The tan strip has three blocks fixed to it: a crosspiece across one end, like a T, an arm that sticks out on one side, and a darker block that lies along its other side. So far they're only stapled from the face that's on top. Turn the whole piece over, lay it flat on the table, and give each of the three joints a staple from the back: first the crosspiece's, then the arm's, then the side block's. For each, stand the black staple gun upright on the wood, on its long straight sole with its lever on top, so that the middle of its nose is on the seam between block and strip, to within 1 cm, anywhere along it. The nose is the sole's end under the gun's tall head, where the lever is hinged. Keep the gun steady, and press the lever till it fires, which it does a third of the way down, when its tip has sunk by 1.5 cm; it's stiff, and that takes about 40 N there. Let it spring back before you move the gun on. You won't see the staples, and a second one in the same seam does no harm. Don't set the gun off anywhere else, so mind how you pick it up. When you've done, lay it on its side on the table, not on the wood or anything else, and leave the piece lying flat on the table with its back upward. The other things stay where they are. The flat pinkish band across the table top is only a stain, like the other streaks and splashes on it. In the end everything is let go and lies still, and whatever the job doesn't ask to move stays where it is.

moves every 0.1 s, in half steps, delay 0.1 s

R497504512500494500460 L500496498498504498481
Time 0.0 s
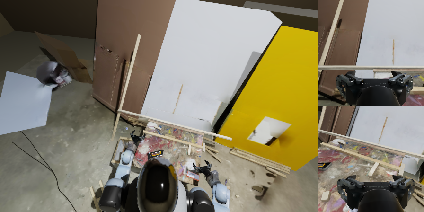C549 R590770337484557581598497521103e575732191 L463772404525525593596501474104e429764245

R494510524502488500460 L500494496498510496481
R486520551500478500462e599508544 L496482496496520494486e424482516
R480530571500468502481e633510571 L497478492495526492500e406476523
R471534590498458498493 L493472491493532491500
R466540600494454498500 L499474488489536487500
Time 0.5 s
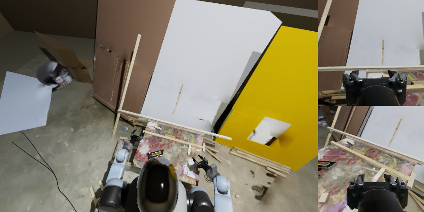C549 R584775351465556575590497544056e596733206 L466768400547527584588491453085e416760249

R462532599493454493500 L494470494491534487500
R465530591491458491500e620476656 L498474494493530487500
R463522581491462489500e596466650 L498478496493526489500e433464541
R468520570489466489500 L500482496491522491500e433460541
R469516562489468487500 L506486494493520493500
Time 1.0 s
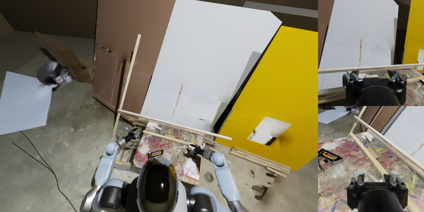C549 R572781371445564554568496573056e622732239 L466761397570525567571477434085e401754259

R475512562491472485500 L511486493493520491500
R473508558491472485500 L511486493491520491500e459468537
R473508556491472485500 L508484497493518491500e455462539
R473510556489472481500 L511486493493518491500
R473512556490470479500 L515486491491520491500
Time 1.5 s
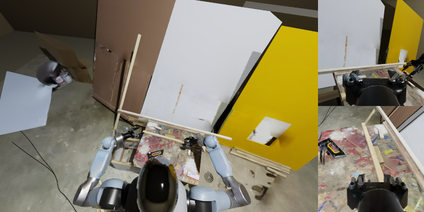C549 R563785384443576531544496590056e625730271 L470756395583523551555467424085e390746268

R474520550491472481500 L515482493491520491500e470466544
R477532542493478483500e474478594 L512482495491518491500e466460543
R480542526495486490500e481484561 L508490495492514495500
R484546519496492494500 L510492495492510495500
R491540509 L506494496494506496500
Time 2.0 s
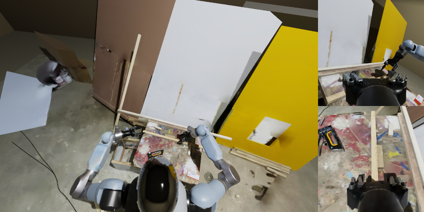C549 R555793394449585515524497597056e619728294 L473751392592519535540457419085e385739277

R494526506 L502496498e477470512
R502512502 Le475470508
R502508498e506492500 L500506498
R502504500e506492500
R506502502
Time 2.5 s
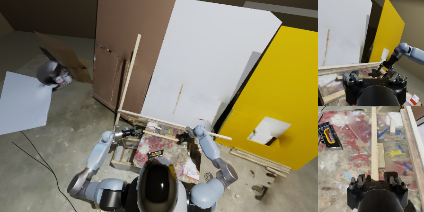C549 R554797394449585514523498597056e617729296 L474751391593519533538455419085e382736279

R504500502
hold
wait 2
R502508500
R502516500
R502528500
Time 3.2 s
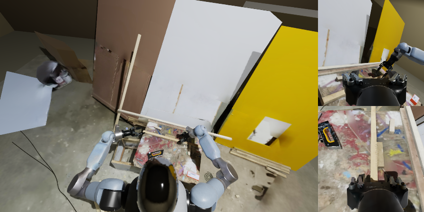C549 R555798395450585515523497597056e617728297 L474751391593519533538455419085e382736279

R498538498
R498538498
R498534496
R500526498e502498502
R498520498e502494502
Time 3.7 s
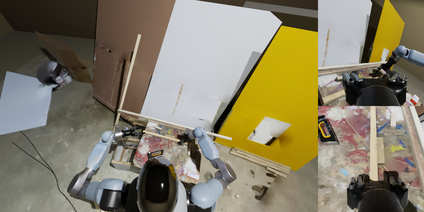C549 R555805395450585514523497597056e616730297 L474751391593519533538455419085e382736279

R502508498
hold
R502500500500500500460
R500500500500500500460
R500500500500500500460
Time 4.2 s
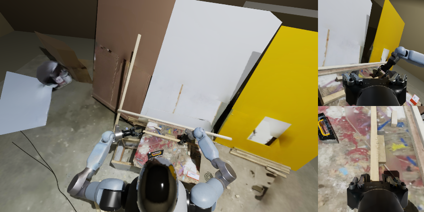C549 R555807395450585514523498597025e616730297 L474751391593519533538455419085e382736279

R498500500500500500475
R498500500500500500477
R500500500500500500477
R500500500500500500477
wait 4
R500490500
R500480500
R492458501504498498490 Le485478507
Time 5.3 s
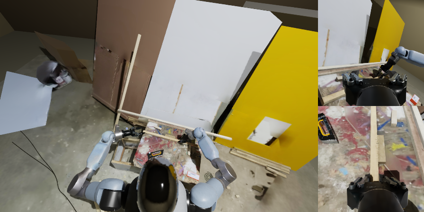C549 R555807395450586514524498597024e617729297 L474751391593519533538455419085e382736279

R482440503510494499490 Le481472509
R463428505520488498490 L498504498500502502500
R456428504528484496490 L500498498498502500500
R438432501534478497490 L502496498496504498500
R432438499541474495490 L504492494494506498500e480468519
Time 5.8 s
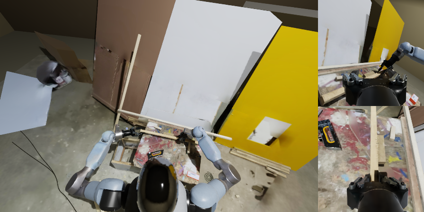C549 R549792396451584523516482597024e620726294 L474750391593519531537454419085e380733280

R428440494543474495490 L507490493492508495500e478462524
R430442492541474495490 L505490488490510497500
R432442493541472495490 L505490488488510495500
R432442493541472495490 L505488492491510493500
R437446489540474497490 L506488494491510493500e490470527
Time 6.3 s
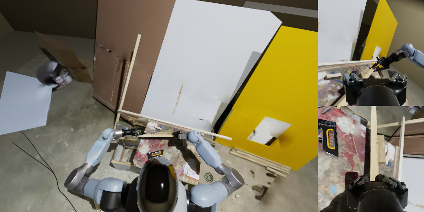C549 R533778395448574542493447585024e624726288 L477747388596517521527446420085e378729285

R437446487542472497490 L507488493491510493500e486464529
R441448485540472497490 L500490494490508495500
R441446485540472499490e502508480 L500490494491508493500
R447448486540472499490e502508480 L502488494491508491500
R449450486538472501490 L502490496491508491500e492472523
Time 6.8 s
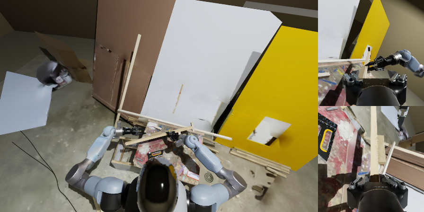C549 R517764392437556554472419551024e625726283 L480743384599511509514437424085e378726292

R455450486538472501490 L500490496493506491500e488466523
R459454485538472501490 L494496496492506495500
R461456485536470503490 L497494492491506493500
R461456487536470503490 L496492494493506491500
R470458494536472503490 L497492492493506491500e491472515
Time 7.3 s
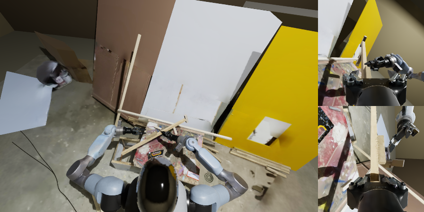C549 R507753388423538551465408515024e626726281 L481740382600504502504431427085e378723296

R471456492536472503490 L495494492493506493500e489466517
R474456494536472503490 L491498489492506495500
R474456494536470505490e486512519 L491496491493504493500
R478456496536470505490 L491494489493504493500
R482454499534472505490 L491494487492504495500e489470509
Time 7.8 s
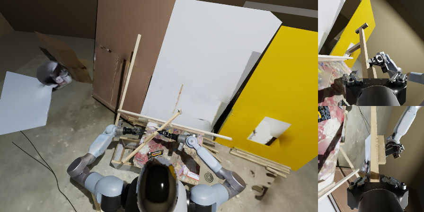C549 R499742383408518535470409469024e624726285 L481737378600496493492427433085e378720299

R484452501534472505490 L491494487492504495500e487464511
R484454501534470505490e492478554 L489498485494506498500
R486462501530474504490e496466554 L489498487494504496500
R492468505526480502490 L489500489496502496500
R492476503518486501490 L489502493e488472503
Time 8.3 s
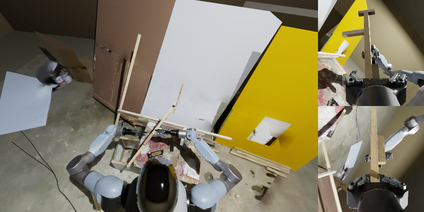C549 R495732381402508515484421441024e622724294 L481735373599491488485424437085e378717301

R494482504512490501490 L490504497496498500500e487466507
R498490502506496500490e505476518 L490504501
R500494504e507478511 L492504503
L490502505
R498496500 L490502505
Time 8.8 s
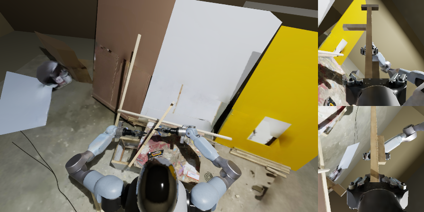C549 R495730381401507510488425435024e621721299 L481735372599490487484423438085e377714302

R498494500 L490502505
R500494500 L494502504
R500494500 L496502502
R498496500
R498496500
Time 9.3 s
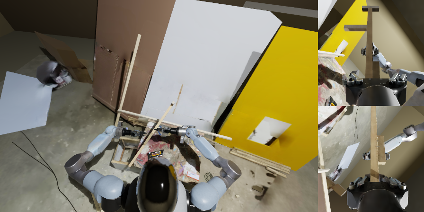C549 R495730381401507510488425435024e621721299 L480735373599490488485423438085e376714302

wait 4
L510500499500500500490
L518500497500502500490
L537498493500502500493
L549500494
L547496490e507496517
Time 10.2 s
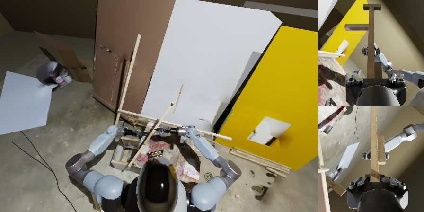C549 R495730381401507510488425435024e621721299 L485736373599491489486423438076e377714303

L541496489e505490518
L527498492
L519498493
L510498497500502498460
L504498496500502498460
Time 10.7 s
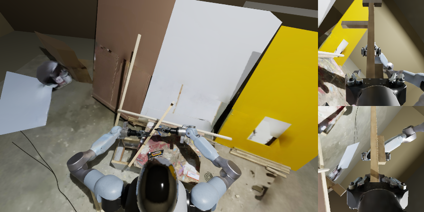C549 R495730381401507510488425435024e621721299 L492735372599491488485423438070e378713305

L502500498500500500460
L500502500500500500460
L500502500502500500460
L500502500500500500460
hold
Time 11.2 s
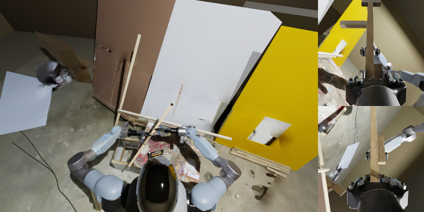C549 R495730381401507510488425435024e621721299 L492735371599490488484423438048e378714305

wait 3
R500500500500500500540
R500500500500500500540
R502502500500500500537
R502504500500500500517 L502494500
R502506502500500498505 L502494500
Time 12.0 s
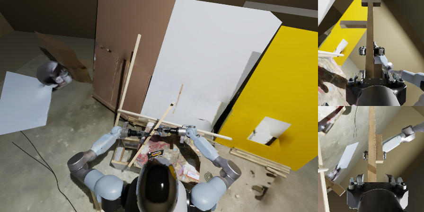C549 R494729381401506510489425434065e621721299 L492736371599490488485423439048e378714305

R502506502 L502494500
R502504502 L500496500
R502504502
R512504501
R522502500
R539504493498502498500 L502500502504502502490
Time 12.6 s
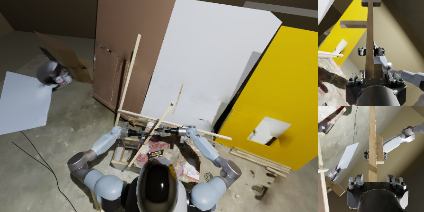C549 R495729381401507510489426434065e622720298 L492736371599490488485423439048e378714305

R547508488496502496500e534458479 L502504504506502504490
R528520474493504489500e536452477 L505514514509504513490e506478527
R507534464491506481500 L506524523514506521490e509472537
R476548450488504475500 L511528533522510528490
R458558445486506471500 L513536537524512532490
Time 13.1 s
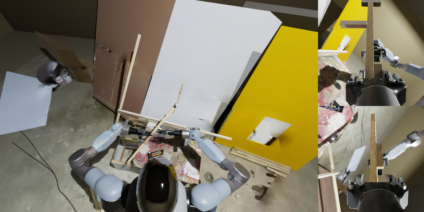C549 R502738376404522515473423441065e628712294 L494740375598506482492428431048e380710312

R450560442487504467500 L515536537526514532490
R454562446487502465500e496478524 L513538535528514532490
R457560454489500463500e489474543 L515544533530514532490e530458555
R463562457491498459500 L518548529530516532490e532456555
R469562461493498457500 L518558526531518535490
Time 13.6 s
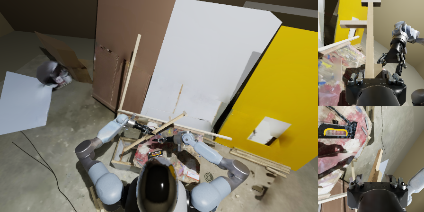C549 R493755367416552515447430452065e627709299 L498751382590536475499445417048e387704324

R475560466493498457500 L522562526532520531490
R482556471493498457500e456470577 L524564522530520528490
R486552475496498456500e449462582 L524566522528518526490
R490550475500502456500 L524570520528518524490
R488546471499504458500 L524576522528518522490
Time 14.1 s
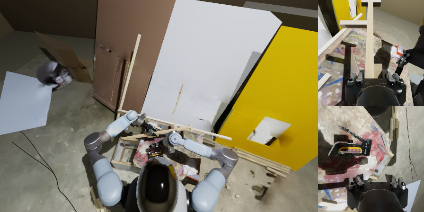C549 R490773360445583512422455457065e615705317 L503768388572565475495469405048e398700335

R489546463498506456500 L528582524528520522490
R487544463500510454500 L528588528528520522490
R487548467501514458500 L528592526525518518490
R486552469501514464500 L522596528523514516490
R490552479500510474500e414478543 L512588521517508513490
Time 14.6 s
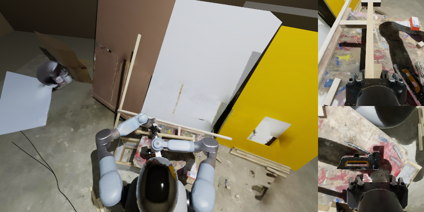C549 R488785352484597516407490466065e591703335 L511789394555582483481492402048e411702342

R491550489499506484500e435470531 L507576513509506509490
R502534506501504490500 L499554508506502504490
R502524506 L494538506
R500512504e496486504 L492518503
R500506500e498484504 L494508506
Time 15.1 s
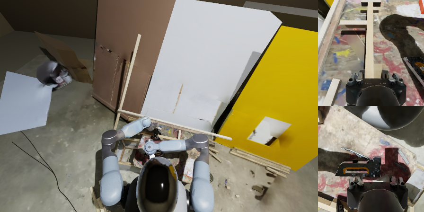C549 R486795350495599516405500470065e579701341 L513803396551585486478497403048e417706344

L496504506
L496504504
L498504504
L498504504
hold
hold
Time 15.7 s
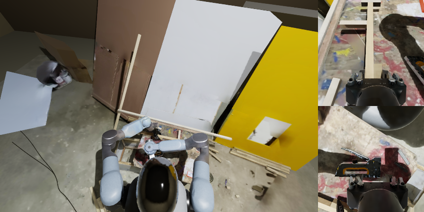C549 R486795350495599516405500470065e578699341 L513804397550585487478498403048e418707344

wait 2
R500506500 L500506500
R498512502 L500512500
R498522504 L500520498
R496532504e490498503 L500524498
R498532502e488498503 L498520500
R502526506 L498512500
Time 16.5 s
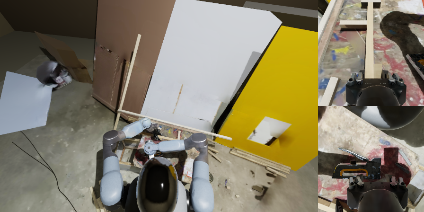C549 R486801351495599515405500470065e577700341 L513808397550585486478498403048e419708344

R500524506 L500504502
R498526502
R498526502 L502500500500502500527
R498526502 L500500500500500500527
R498520502 L498500500498500500524
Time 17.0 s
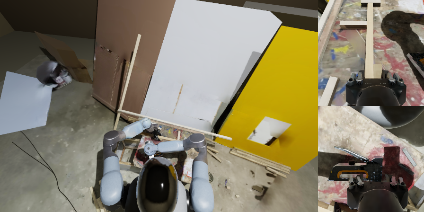C549 R486807352495599516405500470065e575702341 L513809397550585487477498403066e419709344

R500514500 L498500500498500500508
R500508500500500500460 L494490502
R500504498500500500460 L492480501
R498502498500500500460 L480456504
R498502498500500500460 L471438508
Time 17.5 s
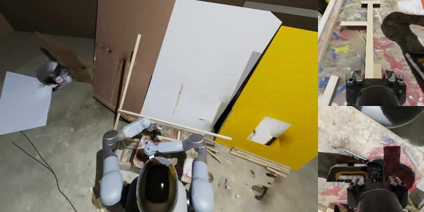C549 R486808352495599516405500470047e575703341 L511806397550585486477497403074e418707344

R498502498500500500460 L467430511
R498502498500500500460 L469430508
L478448504
Re504512496 L488466503
Re504512496 L494486500e492502495
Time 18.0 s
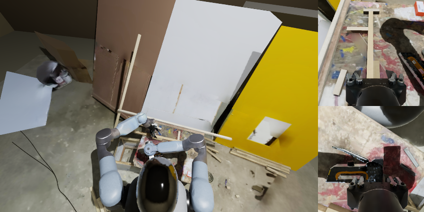C549 R485808352495599516404500470047e575703341 L504791399550585486478497403074e410700343

L498496500e496508496
hold
L498502498
hold
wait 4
R502490500 L500500498500500500460
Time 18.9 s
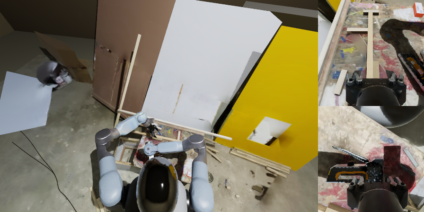C549 R485808352495599516404500470047e575704341 L504790399550585486478497403074e410700342

R502480500 L500500498502502500460
R504456502500504504490 L502498498502502498460
R501434508502506506490 L502496498500502496460
R509422517503514514490 L504494496500500494467
R515418519500522522490 L504494496502500494482
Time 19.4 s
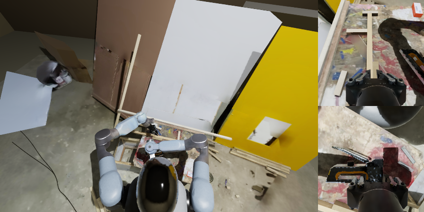C549 R487800353493599515403496475047e580701340 L504789399552584486476498403009e409700342

R526422522498532528490 L506492496503500492500
R526426524499536534490 L508490495501498490500
R528432522499538536490 L508490497501496490500
R527438518497538536490 L508490497501496488500
R525442516497538536490 L510486495501496486500
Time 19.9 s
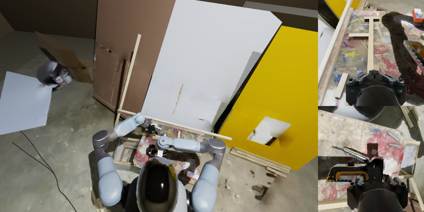C549 R494784359471594518405469508047e604699328 L506787398558580488479501402000e405702339

R527444516497540536490 L508486495501494486500
R525448514497540536490 L512484495501494486500
R523450514497538538490 L514484495501492486500
R523456512499538538490 L516482495501492484500
R525460512499538536490 L517482493501492484500
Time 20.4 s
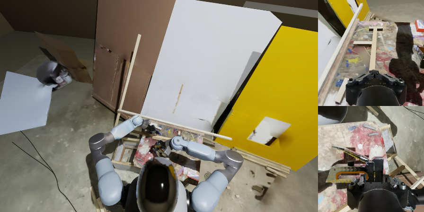C549 R501772365451582530430442543047e623702309 L509783398569572494485505401000e401705335

R524466506497536536490 L517482493501492486500
R525468508499536534490e535522418 L519480493501492486500
R527472508499536534490e531520418 L523478494501492486500
R524474506499536538490 L523480494501492486500
R530480506499538538490 L525478492501492486500
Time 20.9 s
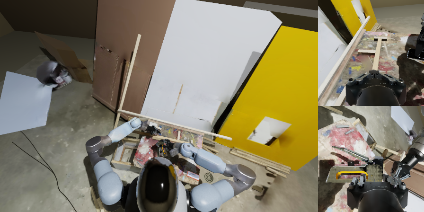C549 R509765370441565548472428563047e633705288 L513778397578563500495507400000e396708331

R532486505499538536490 L527478492499492488500
R534490505499538536490 L531476492499492488500
R536490505501538536490 L533476493501494490500e501520490
R540496507503538536490 L533478491499496492500
R540498505501538538490 L539476493498496494500
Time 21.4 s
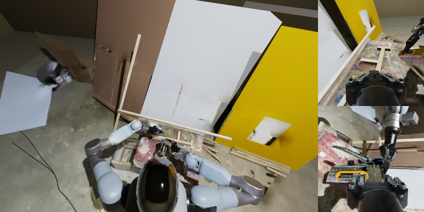C549 R521763374445545570522427565047e637706272 L520773396583555506503507400000e395711329

R548506508501538538490 L543476493
R555508514503540536490e495528465 L545476490
R563516517503542534490e491536467 L549474492500502502500
R561516517503540536490 L549474492500502504500
R567520517503540536490 L553472492499506508500
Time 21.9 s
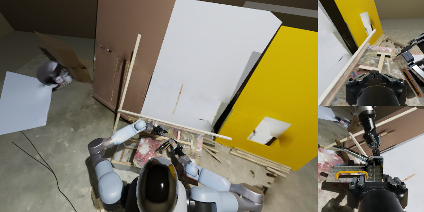C549 R539768377465527590571445544047e635713263 L532768395583555506504506400000e401712333

R572520522505540537490 L553478492499508512500
R576524524505540535490 L557478494499510514500
R582526527505540533490 L553482492499512518500
R588526529507540533490e474550478 L556482496500514522500
R596528530507542533490e472552476 L558482497500516526500
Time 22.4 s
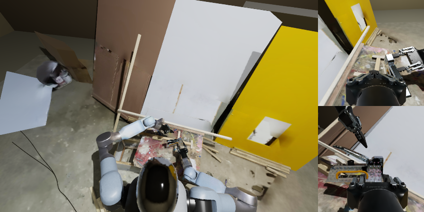C549 R559776382491519598594468514047e632722260 L544764392575566498495503400000e414707342

R600532530505540533490 L558488497498518528500
R596532532506538531490 L554494500500518528500
R576534528506530523490 L540512505500514524500e592438529
R556536523507520517490 L530526504501510518500e577452518
R531536516505510508490e473536490 L509544509501504512500
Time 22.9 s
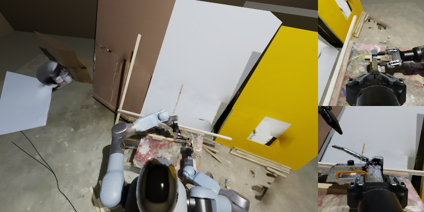C549 R584790387520519596598495480047e624733257 L558764390556581486478498402000e438694352

R513530513504504502490e473534490 L502548504
R501520508 L496544504
R503510508 L498538500
R499498510 L502524500
R499498508 L500516500e508490503
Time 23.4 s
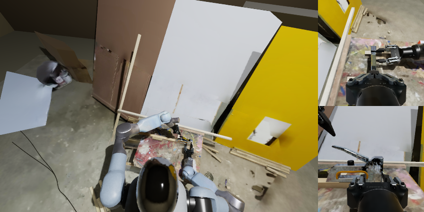C549 R586797388522518596598496478047e620738256 L559773390555582485478497402000e443694353

R500498506 L500506500e506486502
R500498504 L498502504
R500498504
R500498504
R500498504
R500498504
R500498504
R500496504
R498496504 L502512498
R498498504 L506526494
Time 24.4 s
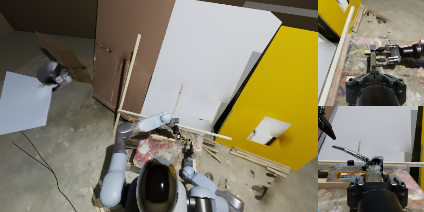C549 R586797388522517596598496478047e620739256 L559775390555582486478498402000e443694353

R500498504 L495540488
L485542487
L477544492
L469556487
L461568483
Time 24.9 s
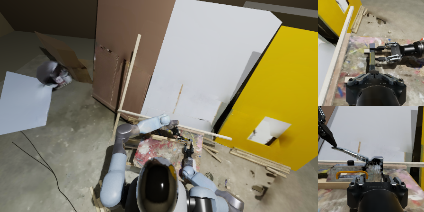C549 R586797388522517596598496478047e620739256 L559779389557581486477500403000e442697352

L456578478497500508500
L454586478495500510500e487522493
L450592478493500511500
L446594476495500514500
L444596471495498514500
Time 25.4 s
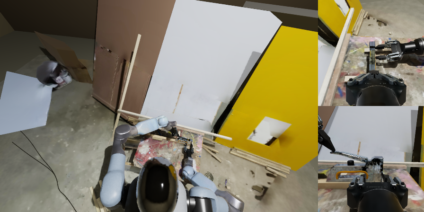C549 R586797388522517596598496478047e620739256 L558782390561579487477502403000e439698352

L444594467493498515500
L446590470493500517500
L458568473493500517500
L470548476493500517500
L483522481493500517500
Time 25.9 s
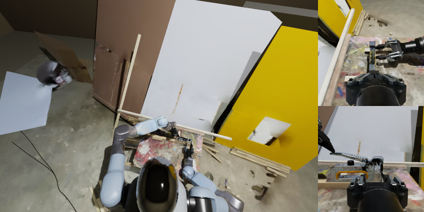C549 R586797388522517596598496479047e620739256 L558782390560579488477503403000e439698352

L495504488493500515500
L501494492493500511500
L506486496495500508500
L500480500
L500466504
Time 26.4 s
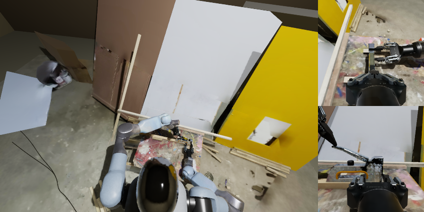C549 R586797389522517596598496479047e620739256 L559778388554583485477498403000e444694353

L500474506
L500490498
L499500492
L499500490
L500500500
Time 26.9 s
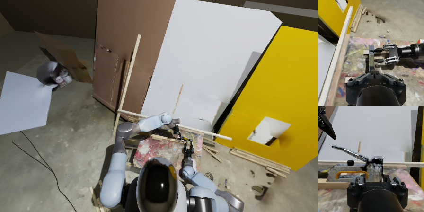C549 R586797389522517596598496479047e620739256 L559774389554583485477498403000e444692353

L500500500
hold
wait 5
R500494500 L500494500
R500488500 L500490500
R494478502 L494480502
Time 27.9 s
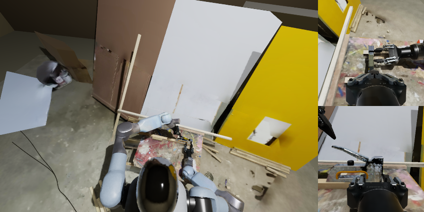C549 R586797389522517596598496479047e620739256 L559774388554583485477497403000e443691353

R488466503 L490472503
R459466513502496500490 L463474513502498500500
R434470521504494500490 L440480519502496500500e448470496
R403478528504492502490 L412490527500492500500e431472490
R391486531502492502490e442556517 L397496530502492502500
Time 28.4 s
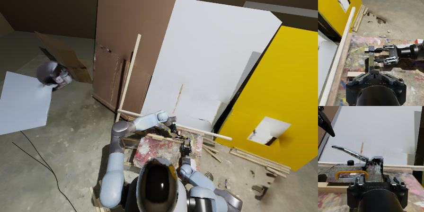C549 R577793391520518596598495481047e618741258 L550769391555582486480497402000e435687353

R397490530502492502490e439556515 L399502528500494502500
R414498525502494502490 L412504523500496500500
R446506518 L440512517
R465508513 L463518511500498502500
R490516505 L488522501
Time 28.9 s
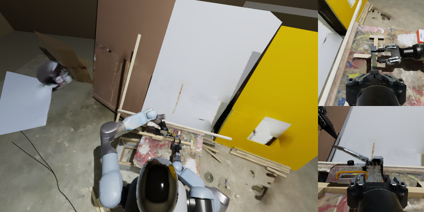C549 R555793397514518597599497486047e606752262 L529770397555583489484498401000e421685349

R496516502 L494524502
R500510502 L496518502
R496506502 L498512500
R496498502 L500506500
R496498500 L500504500e502490500
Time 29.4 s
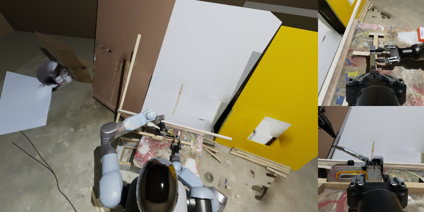C549 R555797398515518597599496485047e603754263 L528773397555583489485497401000e420687349

R496498500 Le502488500
R496498500
R496496500
R496496500
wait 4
L498516502
L496532502
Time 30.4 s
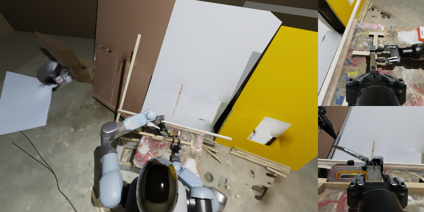C549 R554797398515517597599496486047e603754263 L528774398555583489484498401000e421686349

L489542491
L483544489
L479544488
L469558484
L464570475
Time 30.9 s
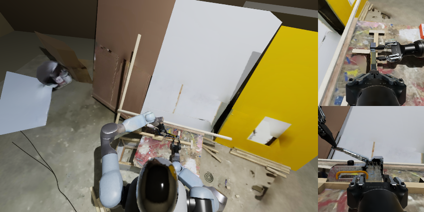C549 R554797398515517597599496486047e603754263 L527779398557581490484499401000e419689348

L456580470498498506500
L453586464495498508500
L449594462493500511500
L447596462491500513500
L447596464491500513500
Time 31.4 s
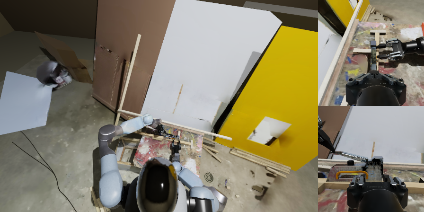C549 R554797398515517597599496486047e603754263 L526783398561579494485504401000e416691347

L449594464491500515500
L449590464491500517500
L460568469491500517500
L470548472491500517500
L484522477491500515500
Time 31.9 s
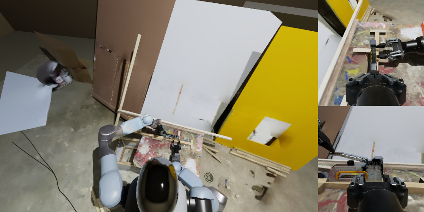C549 R554797398515517597599496486047e603754263 L526783398561579493485503401000e416692347

L495502484491500513500
L501494490493500511500
L506486496495500508500
L502478500496500504500
L500468504
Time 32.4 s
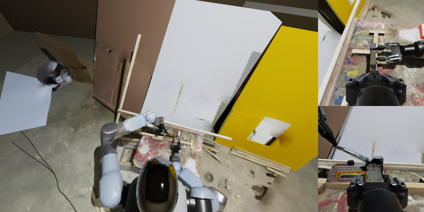C549 R554796398515517597599496486047e603754263 L528778397556583490484498401000e420688349

R504504500 L500476506
R504504500 L500490500
R504504500 L499500492
R502504500 L499500490
R502504498 L500500500
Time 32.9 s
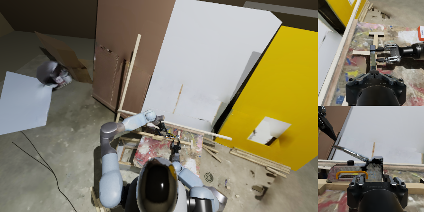C549 R554796398514517597599497486047e603754263 L528774397555583490484498401000e420686349

R502504498 L500500500
hold
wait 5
R500496500 L500496500
R500490500 L500490500
R494478502 L494480500
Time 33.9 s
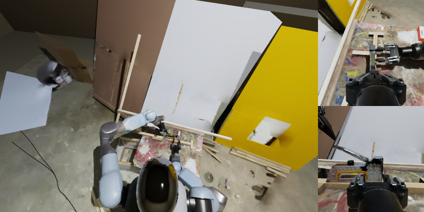C549 R554796398515517597599496486047e603754263 L527774397555583489485498401000e419685349

R486468503 L490470503
R457470507502502502490 L463474509502504500500
R435476509502504502490 L441482513502506500500
R399486510500504502490 L410494523500506502500
R393498512500508500490e392552520 L396500526500508502500
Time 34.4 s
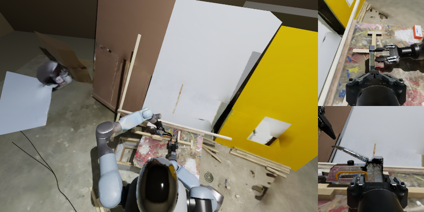C549 R543791399518517597598496482047e594758266 L516769398555582487480498402000e413682346

R384502515500508500490e378548520 L385502531502506500500
R393508512498510502490 L385502529502506500500
R403508512498508500490 L398504526500506502500
R407506513500506500490 L410504525500506502500
R439514507 L436512519
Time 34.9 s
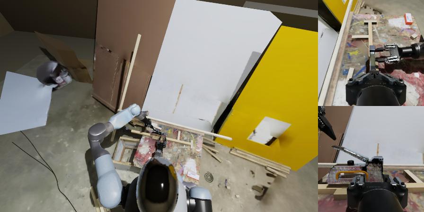C549 R518792401525517595597497475047e570766272 L492769404554582483473498404000e405681342

R461520505500502498490 L459518515e492516495
R488522503 L484524503
R490520501e500496522 L496522500
R496514502e508494523 L498516500
R496506504 L500512500
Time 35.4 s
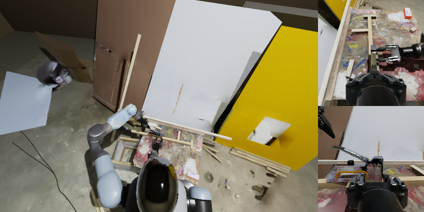C549 R512797402527517595596496474047e562767276 L485774406554583483473498404000e404684341

R498504502 L500506502
R498504500
R498504500
R498504500
R498504498
R498504498
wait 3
L502514500
L502526496
L493536487
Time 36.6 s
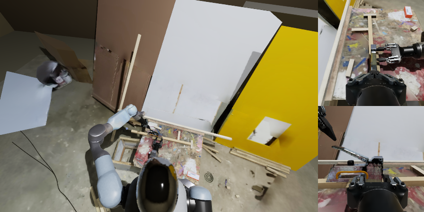C549 R512797402527516595596496474047e562767278 L485776406554583483473498404000e404685341

L485538487
L479542486
L472556480
L464564471
L459574465496502506500
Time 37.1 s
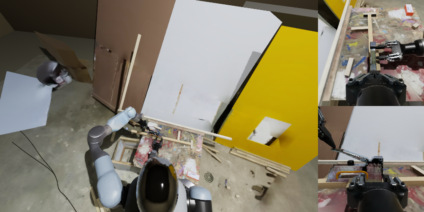C549 R512797402527516595596496474047e562767278 L484780406557581485473502404000e402688340

L455582460493502507500
L451590460491500511500
L451590458489500513500
L449590458489500513500
L451586458489500515500
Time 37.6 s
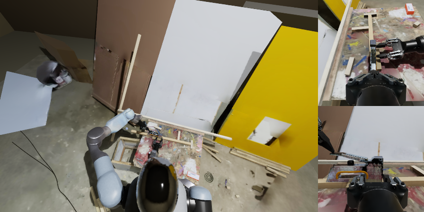C549 R512797402527516595596496474047e562767278 L483783406559579487472505404000e401689339

L453584458489500515500
L465562465489500515500
L474542468489500515500
L486518473491500515500
L496500478491500513500
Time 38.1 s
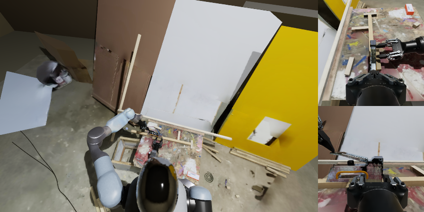C549 R512797402527516595596496474047e562767278 L484782406558580486473503404000e402689339

L501492484493502509500e508498505
L507486493495502508500e509500507
L504478498496500504500
L504468504
L501472510
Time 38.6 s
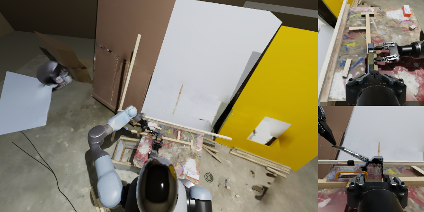C549 R511797402527516595596496474047e562767278 L485776404553583482472497404000e403687340

L502488502
L498498494
L499498492
L500500500
L500500500
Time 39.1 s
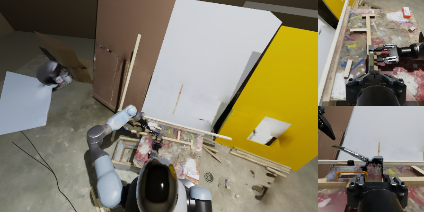C549 R511797402527516595596496474047e562767278 L485775404554583483472498404000e402686340

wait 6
R500498500 L500488500
R500496500 L500476500
R500480500 L496450500
R500464500 L492432499
R504442500500492500490 L478416498502500500540
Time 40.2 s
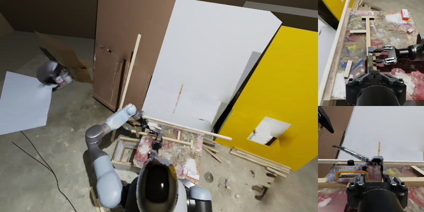C549 R511796402526518595596494474047e566766278 L483767403554583482473497404000e400682338

R506424502500484498490e564490505 L466410493502500500540
R512420503500472494490e596478506 L449414490502500498540
R510424505501462492490 L437424487500502498540
R518430503499458490490 L439440489500500500540
R514434501497452488490 L450448492502500500540
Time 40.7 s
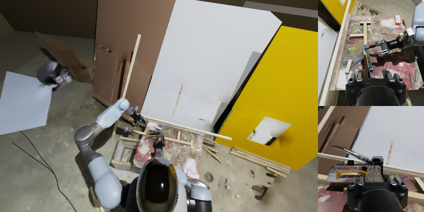C549 R513788401504524597599485499047e585761277 L471749400554583482472497404060e393675332

R514434501495452486490 L466462493502500500535e483468481
R514434503495454484490 L478476496502500500522e493468487
R510432503497452482490 L488490497500502500510
R512436503498452480490e583416517 L496496500
R510442503496454478490e565420521
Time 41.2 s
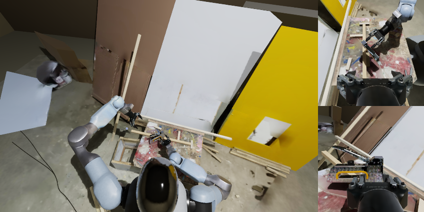C549 R515782399467538586585472545047e614741281 L465742399554582483472498404102e389669329

R509442507496456476490
R507444509498458474490 Le506478500
R506452504498458472490 Le506472500
R504460502496458472490 L496500502
R509466509496460470490
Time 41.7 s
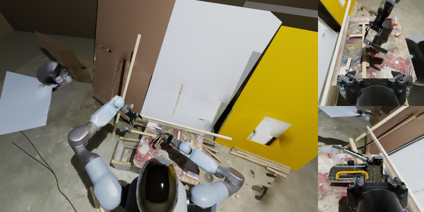C549 R516777395447557562549462578047e625722290 L465742399554582482472498404102e390667329

R509470509497462466490
R507474507497462466490
R500478504497462466490 Le506474498
R502486504499464464490 Le508472501
R500492500499464462490 L496502502
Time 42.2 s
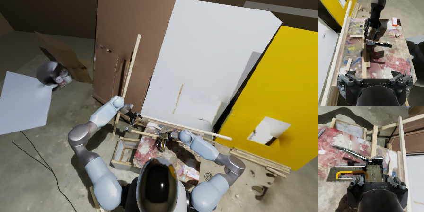C549 R517777392451579537505461592047e623707305 L465742399554582482472498404102e390665329

R500498496497464460490e460438573
R500504494497464460490
R504508494499466460490
R507520487497468458490 Le506478498
R508528481497466458490 Le506476498
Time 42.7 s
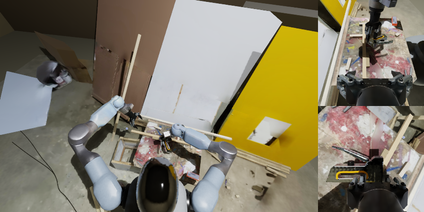C549 R519783386477595519462473588047e612695323 L465742399554582482472498404102e391663329

R514538473497466460490
R522546470497468460490
R520554474497474466490
R516556479496480474490
R511552491499488486490 Le506478498
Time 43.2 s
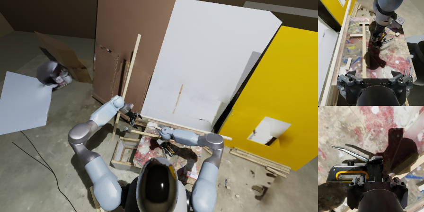C549 R524797377507599512434496575047e597690335 L465742399554582482472498404102e392661329

R504550494500494494490 Le508478499
R500536502
R496524504
R495512508
R494506506
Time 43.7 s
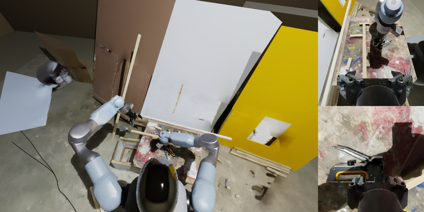C549 R526808375512599511431500573047e593694336 L465742399554582482472498404102e393659329

R496504504 Le506484498
R496504502 Le506484498
R496504502
R496504502
R496504502
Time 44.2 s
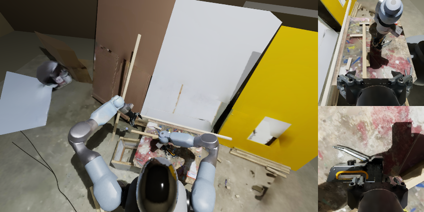C549 R525808376512599512431500573047e592694337 L465742399554582482472498404102e394657329

R496504502
R496504500
R496504500
R496504500
R496504500500498502520
R496504500500498502520
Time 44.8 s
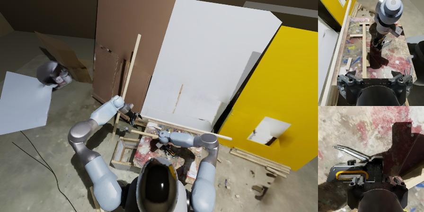C549 R525808376512599512431500573047e592694337 L465742399554582482472498404102e394657329

R498502500500498500517
R498498504502500500506
R498498504
R498498502
hold
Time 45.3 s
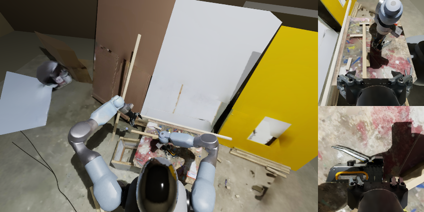C549 R525809376512599512431500573066e592694337 L465742399554582482472498404102e394657329

R496490500
R496484498
R494466496
R493452491
R489432491
R489422487
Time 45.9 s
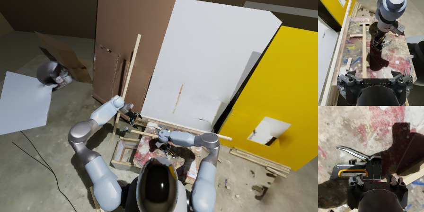C549 R524799375512599512431500573066e593689337 L465742399554582482472498404102e394657329

R487418489
R487418489
R491438491e498442502
R493458493e494444502
R500482498
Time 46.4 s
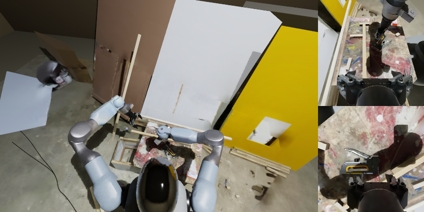C549 R521783373512599512431499573066e594679337 L465742399554582482472498404102e394657329

R498496498
R500502496
R498500496
R500500496
R500500496
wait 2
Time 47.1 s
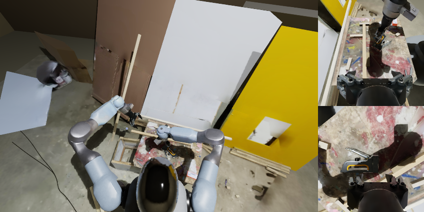C549 R521781373512599512431499572066e593676337 L465742399554582482472498404102e394657329

hold
hold
hold
hold
hold
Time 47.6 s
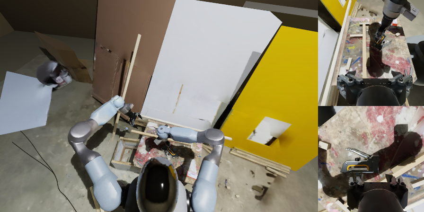C549 R521781373512599512431499572066e593675337 L465742399554582482472498404102e394657329

hold
hold
hold
hold
hold
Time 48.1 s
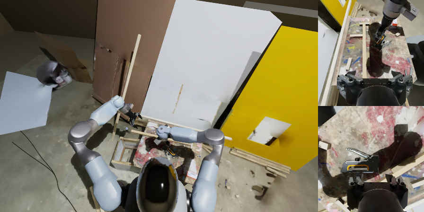C549 R521781373512599512431499572066e593675337 L465742399554582482472498404102e394657329

done
